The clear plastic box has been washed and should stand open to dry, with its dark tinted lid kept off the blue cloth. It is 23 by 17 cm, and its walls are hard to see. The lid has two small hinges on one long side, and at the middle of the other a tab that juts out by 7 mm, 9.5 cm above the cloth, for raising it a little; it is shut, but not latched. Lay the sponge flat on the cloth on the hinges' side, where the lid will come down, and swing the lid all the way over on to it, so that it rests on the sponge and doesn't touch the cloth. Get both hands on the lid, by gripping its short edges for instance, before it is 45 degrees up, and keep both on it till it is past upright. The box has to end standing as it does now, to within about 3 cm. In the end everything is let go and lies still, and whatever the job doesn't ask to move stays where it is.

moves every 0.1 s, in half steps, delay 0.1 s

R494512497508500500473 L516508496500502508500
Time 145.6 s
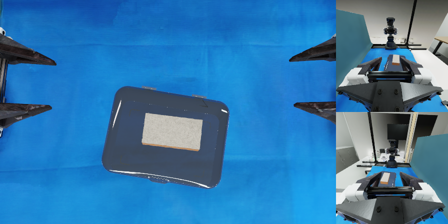C577 R545616287400498496496497600063 L459620287600502498498500400064

R489524497517500501473 L530518494501502518500
R478552491537498498484 L573534484502504540500
R471576486552498497500 L605546475503508555500
R471592481564498498500 L630554466504510562500
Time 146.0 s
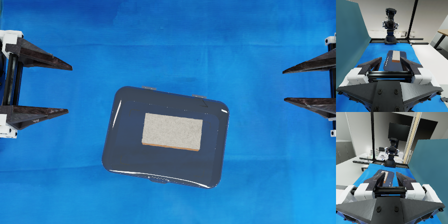C577 R542624286400499495496477597036 L469627286597524497497500400064

R474594478566500501500 L640554462504510562500
R482592475567502498500 L641554460504510557500
R489588474567504498500 L637550462503508552500
R494582473565506496500 L614548467503506544500
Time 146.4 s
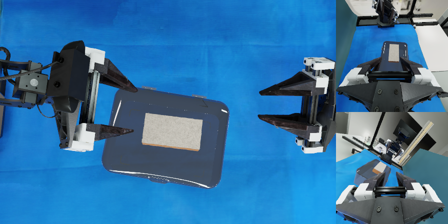C577 R538639282400502496495442581036 L491639281582556494492500400064

R495578472567508495500 L591544472503506538500
R497572470567508495500 L554530482502504526500
R495564469567510498500 L529516487501504516500
R490554466565510502500 L513496490
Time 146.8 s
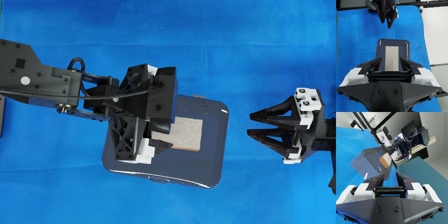C577 R537656276400508504495411545036 L505651278565576493489500401064

R487552463564512503500 L509484492
R487542466555512506500 L507476493
R488534470545512507500 L507474493
R491520478531508507500 L507472493500500494500
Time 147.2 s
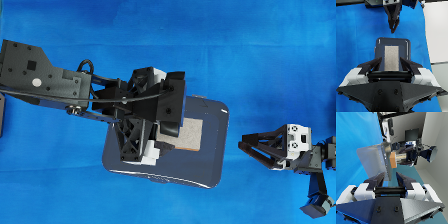C577 R535666270401504513497401510036 L505652277563577492489500401064

R495510486520506506500 L506474495500500494500
R496500493507504504500 L503480494
R499494496 L502482496
R500490497 L501484499
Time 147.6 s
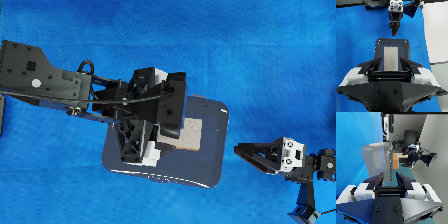C577 R534668269401502516499400501036 L506651277564577492488500401064

R500492497 L501486499
R499492496 L500492500
R499490496
R502490496
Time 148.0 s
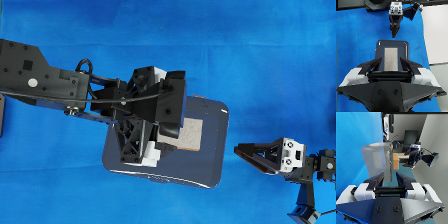C577 R534668269401502516499400501036 L506649277565576492488500401064

R500492497
R500494497
hold
hold
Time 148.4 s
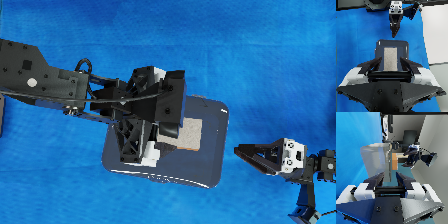C577 R534667268401501516499400502036 L506649276565576492488500401064

hold
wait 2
L496508501
L494514503
L493518501
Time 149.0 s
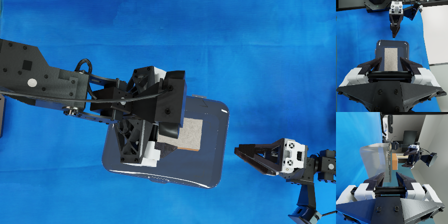C577 R534667268401501516500400502036 L506649276565575492488500401064

L490520504500498503500
L489522502
L490522501
L490518501
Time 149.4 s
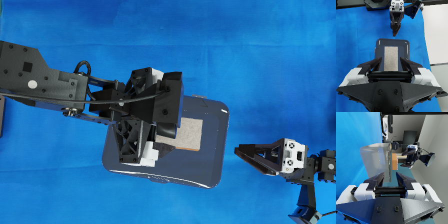C577 R534667268401501516500400502036 L505651277565576493489500401064

L493520501
L493522501
L494526500
L496524501
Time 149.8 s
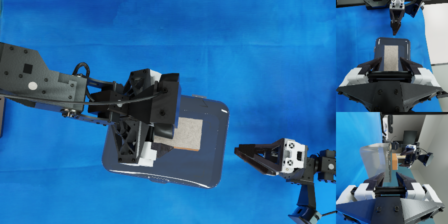C577 R534667268401501516500400502036 L504653277565575493489500401064

L496526501
L494532500
L496536498
L493536498500500506500
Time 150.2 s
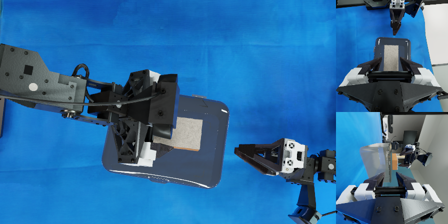C577 R534667268401501516500400502036 L504654277566575493489500401064

L494534500
L494536500
L494540500500502506500
L494536500500502506500
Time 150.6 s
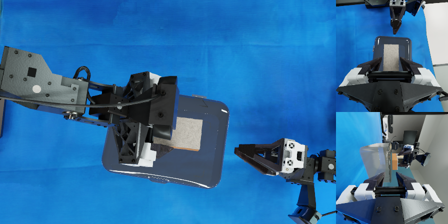C577 R534667268401501516500400502036 L504656277566575493489500401064

L500532500
L506532500503500503500
L504526502
L501520501
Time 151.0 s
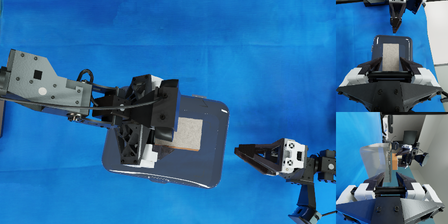C577 R534667268401501516500400502036 L505659277566575493489500401064

L497518500
L496520498
L496520498
L496514498
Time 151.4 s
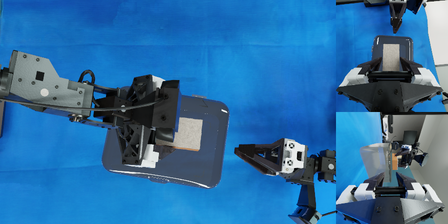C577 R534667268401501516500400502036 L505660277566575493489500401064

L497510500
L497508500
L499504501
hold
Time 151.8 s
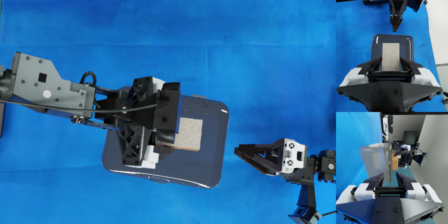C577 R534667268401501516500400502036 L505661277565575493489500401064

hold
hold
L500500500500500500460
L501498499500500500460
L500500500500500500460
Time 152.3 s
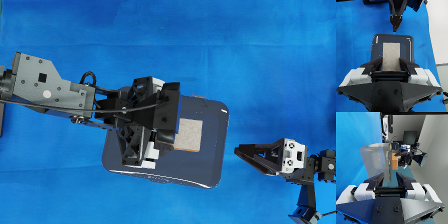C577 R534667268401501516500400502036 L505661277565576493489500401051

L500500500500500500460
L500500500500500500460
L500488503499500499490
L501474504499500496490
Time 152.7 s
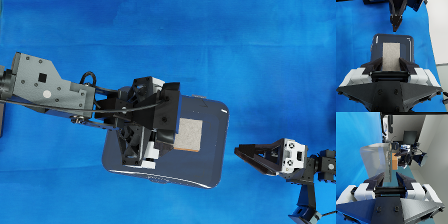C577 R534667268401501516500400502036 L505661277565576493489500401051

L506452533
L511428561502500493490
L519438608500498497490
L524456634497498500490
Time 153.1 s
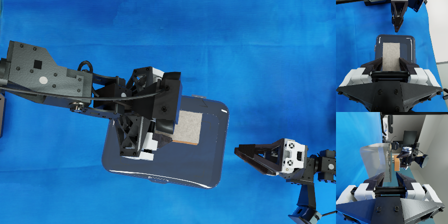C577 R534667268401501516500400502036 L505657282564576492487501401051

R494498503 L525486644494498500490
R491498503 L525514644492498500490
R484498507 L526536635492498494490
R478498512 L524548631493498490460
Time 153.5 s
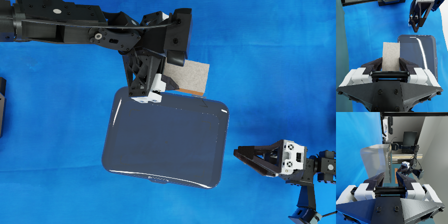C577 R533667267401501514500400502036 L508658307563577491485501401049

R475498515 L523562624498496489460
R477498513 L523572615500494489460
R480498511 L521580595500492492490
R484498509 L517586580502490496490
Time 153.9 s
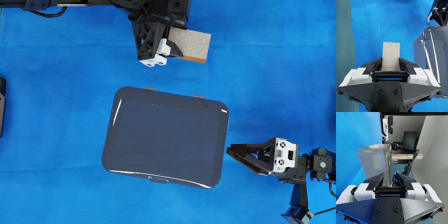C577 R530667268401501515500400502036 L511672327566575491484502401049

R488498508 L514574553500492500490
R491498508 L512564533499494501490
R494498508 L509540519
R495498510 L510520513499498499490
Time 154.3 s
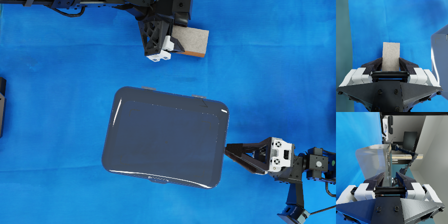C577 R528666268401501515499400502036 L512687335565576493488502401049

R497498508 L508502512
R497498508 L507496513
R498500507 L504494510
R497500506 L502494511
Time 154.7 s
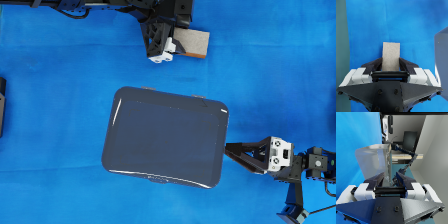C577 R528666269401501515500400502036 L513689335565576493488501401049

R498500504 L502494511
L502494511
L501494510
L501494507
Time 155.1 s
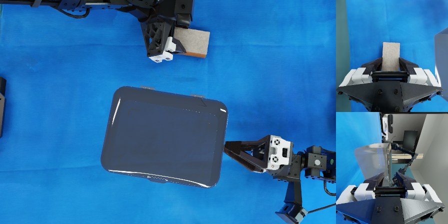C577 R527666270401501516500400502036 L513689336565576493488501401049

L501494507
L500496503
L501496499
hold
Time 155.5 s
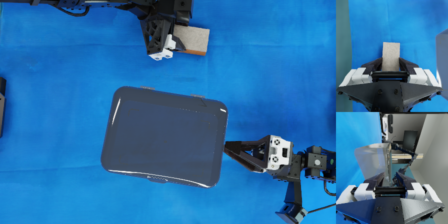C577 R527666270401501516500400502036 L513689337565576494489501401049

hold
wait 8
L501498499500500500515
L501498499500500500515
R500498500 L501486499500500500512
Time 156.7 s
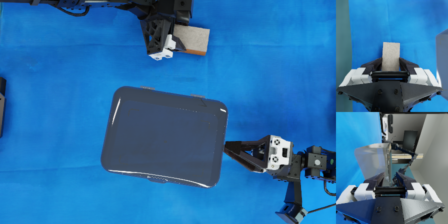C577 R527666270401501516500400502036 L513689337565576494489501401055

R499496501 L501474499
R499492501 L500444500507498499500
R498488504 L501414501516498496500
R500486503499498501500 L480390497540494490500
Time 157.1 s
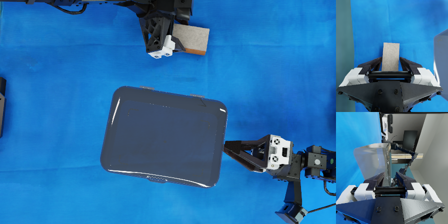C577 R527666270401500516500400502036 L512684337565576496490503401062

R500484503496498501500 L456384492560490485500
R498480504490498501500 L424390478569492474500
R498480504483500502500 L402402466572500468500
R500482506477500502500 L382428460566506465500
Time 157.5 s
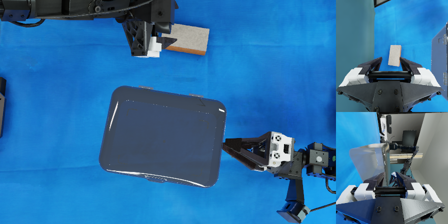C577 R527662271401500515501400507036 L501662334573562528499541409062

R500488503484500501500 L418460468543510476500
R500488503486500502500 L414470455545518474500
R501486504483500502500 L399478433549526470500
R500482506479498504500 L387478412555534462500
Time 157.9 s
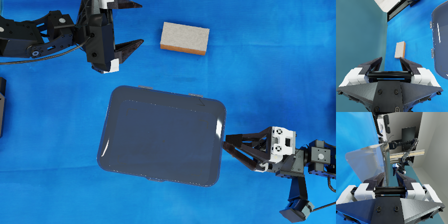C577 R527660271401500515502401516036 L486654328583541537503564423062

R501480507476500504500 L400494391551542463500
R501482507477500502500 L412504380546548467500
R501486507480500502500 L436516365542554474500
R501488507481498504500 L458526359536556480500
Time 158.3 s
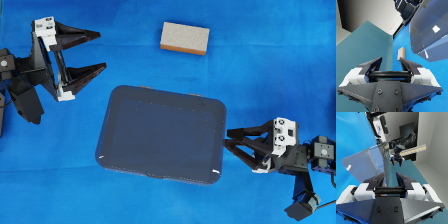C577 R527657272401500515504404529036 L470650310597509523505585447062

R501492504486498502500 L481532369526552484500
R501494504490500501500 L494532385519546485500
L498530419512532492500
L499526446506522497500
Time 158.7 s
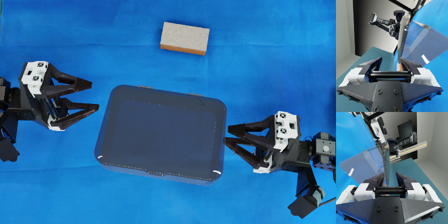C577 R527655273401500515506407536036 L467653288600494495503593464062

L499520473501512501500
L498518489
L497516494
L497516497
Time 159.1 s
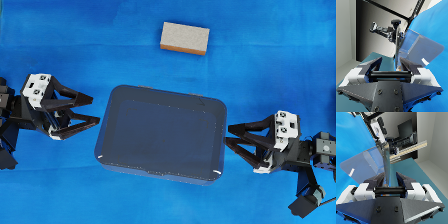C577 R527655273401500515506407537036 L468654284599492488504594466062

L497516497
L497516497
L497512497
L497506497
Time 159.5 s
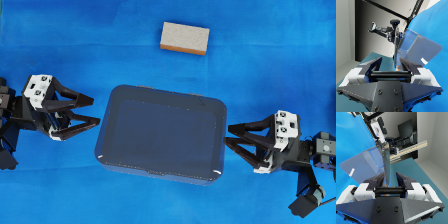C577 R527655274401500515506407537036 L468655283599493487502594466062

L496504498
L497504500
L497504500
hold
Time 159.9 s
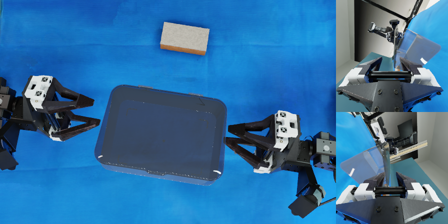C577 R527655274401500515505407537036 L468655283599494487502594466062

hold
L506502500497498500473
L510504499494498503473
L519500496493498501485
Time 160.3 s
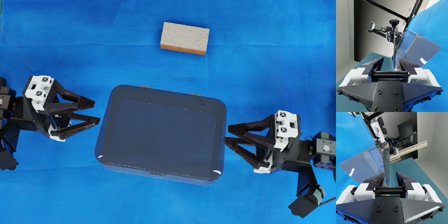C577 R527655274401500515505407537036 L468656283599494488501594465044

L530490494493500498500
L534482504492498497500
L535476511492498497500
L528472509492498497500
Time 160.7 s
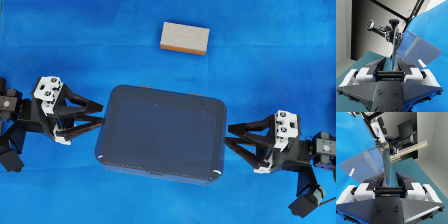C577 R527655274401500515506407537036 L472656282599495488499592460036

L522472509493500498500
R493498501501502507500 L514476506
R486498502502504511500 L511482509
R480498502502506514500 L508486506
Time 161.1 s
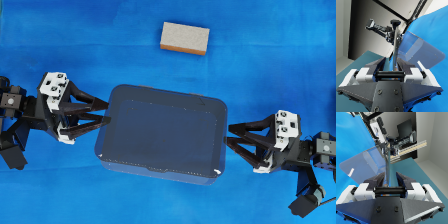C577 R527655274401498516507407537036 L474653283599496487498590456036

R477496505502506517500 L508486506
R480496508502508520500 L507488507
R483496508502508520500 L507486507
R487496504501506513500 L505488506
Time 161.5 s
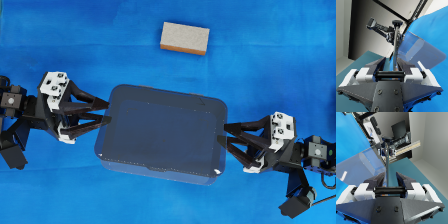C577 R524655274402488519518408535036 L474653283599495487499590456036

R491498503500504506500 L504494504
R494500503
R496502501
R496500501
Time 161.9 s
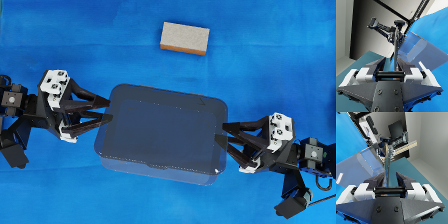C577 R523654275403485520522409534036 L475652283599494487500590456036

R496500501
hold
hold
hold
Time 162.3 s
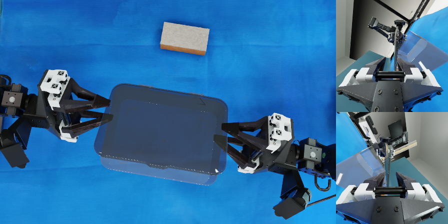C577 R523654274403484521522409535036 L475652284599494488500590456036

hold
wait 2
R502498496493498501464 L500506500496500501463
R502496490486496502464 L499514499493500504463
R502494493481498504478 L499514499490500504478
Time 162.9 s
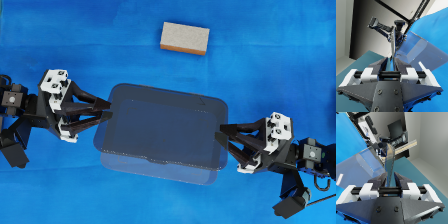C577 R523654275404484521523410537014 L475652284599494488500589455014

R502496496479498504495 L499514499491502503494
R502498496479498504495 L499516499491502503494
R502498496480498502495 L500518497490502504494
R507500504483500499496 L499510499489502505494
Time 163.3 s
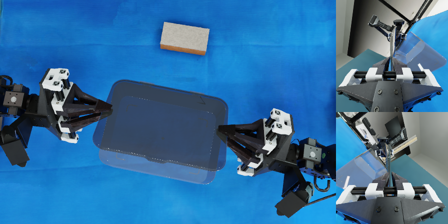C577 R523654275404484523525415547005 L475653284599493488501587450006

R510502513483502497496 L500502500487502507494
R511496520473500498496 L500492506477502508494
R512488522465500500496 L502486511467502509494
R513484532450498503496 L502480523453504511494
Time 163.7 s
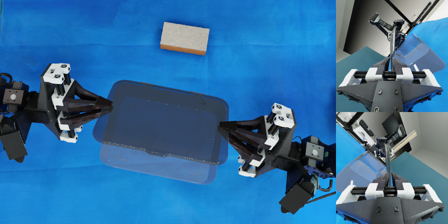C577 R523651277404485526527423557005 L475651286599493489500580440006

R512480536442498505496 L503476530443504512494
R514482544433498505496 L505478534437502512494
R514484544433498505496 L505482537436500514494
R515492549433498505496 L504488540436500514494
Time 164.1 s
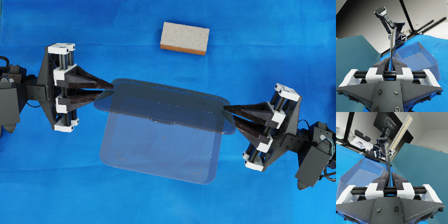C577 R525646284405489530532451581005 L477645294599493492497551414006

R515498551433498505496 L504492543436500514494
R517506553433498505496 L506500544436500514494
R518510551433496505496 L506506544436500514494
R517520550435496504496 L509516544436500514494
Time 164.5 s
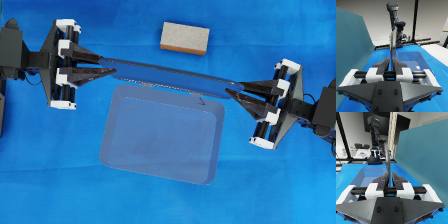C577 R526643294406496533533493594005 L478642304600496496497509400006

R518524549435496504496 L509524544436500516495
R518530549435498504496 L507530543436500516494
R517534544436498502496 L507532543439500517495
R516544543436498502496 L506538541439500517494
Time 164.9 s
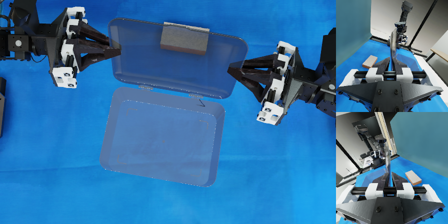C577 R528645304405504532531537588005 L480645313600502498499465406006

R517552542436498502496 L506540541439500517494
R516554537438498504496 L506544538440500515495
R514554536438498504496 L506546536440500515495
R508550531438498507496 L505548531439500514495
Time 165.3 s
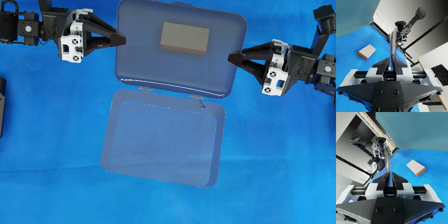C577 R529652312405511528527572564005 L481652321599509496504429430006

R501546530437498509496 L503552527439500514495
R501550524437498509497 L502554523439502511495
R502552520439498511497 L502556517439502511495
R501554513439500511497 L502554511440502509495
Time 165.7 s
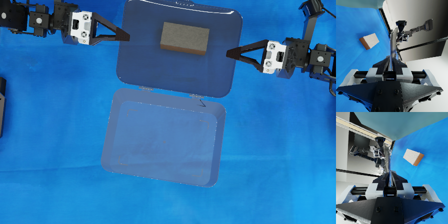C577 R530661317404516521522594527004 L482661326599515491511406466006

R501554507439500511497 L500554506440502509495
R499544501449498510497 L500546500449502507495
R499536501459500509497 L500538497459502506495
R500524500473500506497 L500522497473502503495
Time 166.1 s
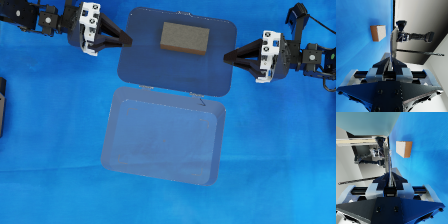C577 R530670318403517515516598490004 L482671327598516485517402503006

R500516500483500505497 L500508497486502502495
R500506503491500503497
hold
hold
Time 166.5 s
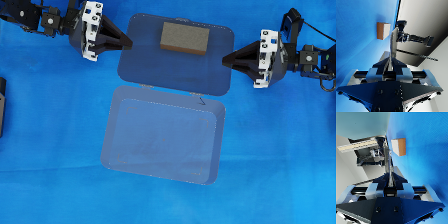C577 R530673318402517513514597479004 L482673327597517483519403515006

hold
L503496497504502496495
L502498496
hold
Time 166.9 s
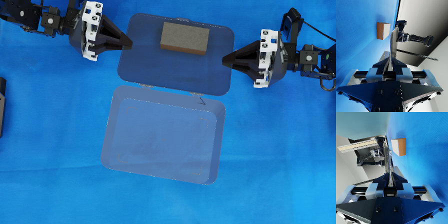C577 R530673318402517512514597479004 L482673327597517483519403514006

hold
hold
hold
R501502501500502500540 L501498499500500500540
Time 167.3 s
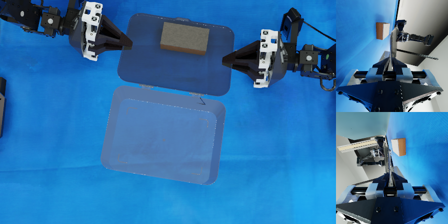C577 R530673318402517512514597479004 L482673327597516483518403513006

R501502501499500499540 L501500499499502501540
R500504497496498496540 L500504500496502507540
R500508494495498491530 L500508500493500513528
R499504496492496491516 L499508501492500515514
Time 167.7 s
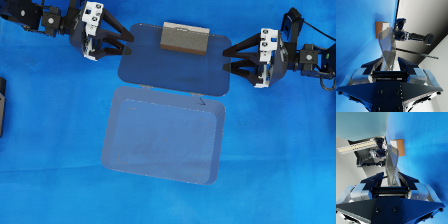C577 R530674319403519513515596476052 L482673327597517481519403513053

R497504494490496490506 L500506500492502515505
R499504496490496490500 L499508499492502515500
R497504494493496490500 L499508499494502517500
R503502494496496493500 L494504500497502511500
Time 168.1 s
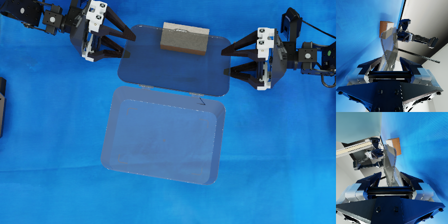C577 R530676318404526510522593470063 L482675327595524479527405518062

R509498497 L489500502498500507500
R523494495 L473498506
R538494491 L459498511
R550484486507498499500 L446486512504496502500
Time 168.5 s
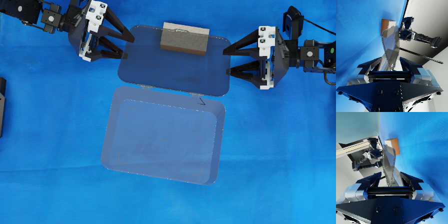C577 R532675318404528509524592469063 L480675326594526477530406517062

R556472486517498498500 L440474512513496499500
R541452489524498496500 L455454507520498498500
R527440488526498495500 L470442503521498499500
R513452490520498495500 L484452498517498501500
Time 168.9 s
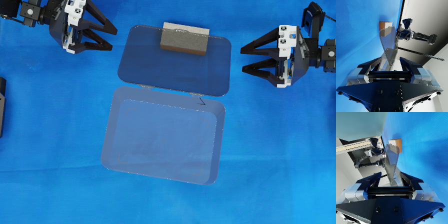C577 R540668317404527512524595478063 L472668328595526480528404508062

R507470490511498495500 L490468498510496502500
R503490486504498496500 L492490500501496504500
R503500486 L493500498498496504500
R502506487 L493506498497498506500
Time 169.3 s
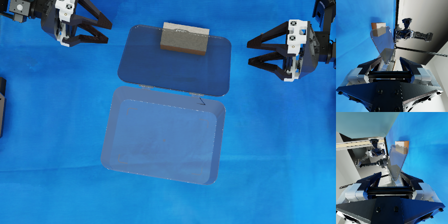C577 R541662318405527515525596485063 L471662328595526482526404500062

R502508490 L494508500497498506500
R502508490 L494508500496496504500
R502508490 L496508501496496504500
R500506492 L496506501
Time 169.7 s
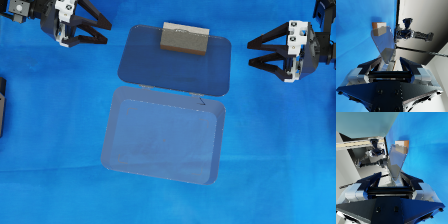C577 R541662317405527514525596485063 L471662328595527482527404501062

R500504494 L497504500
R500504497
hold
hold
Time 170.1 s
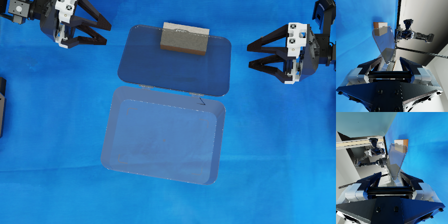C577 R541663316405528513526595485063 L471663328595528483528404502062

hold
hold
hold
hold
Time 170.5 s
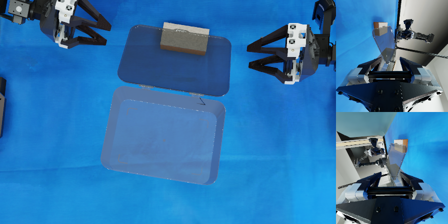C577 R541663316405528513526595485063 L471663328595528483529404502062

hold
hold
hold
hold
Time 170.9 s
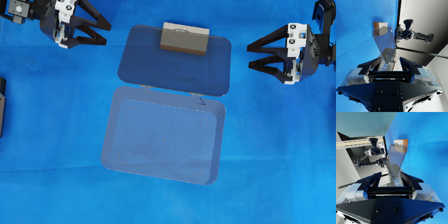C577 R541663316405528513526595485063 L471663328595528483529404502062

hold
hold
hold
hold
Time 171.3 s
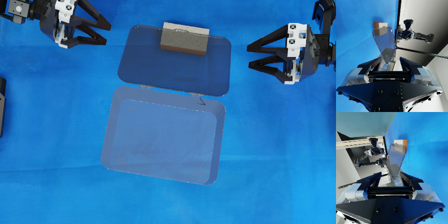C577 R541663316405528513526595485063 L470663328595528483529404502062

done
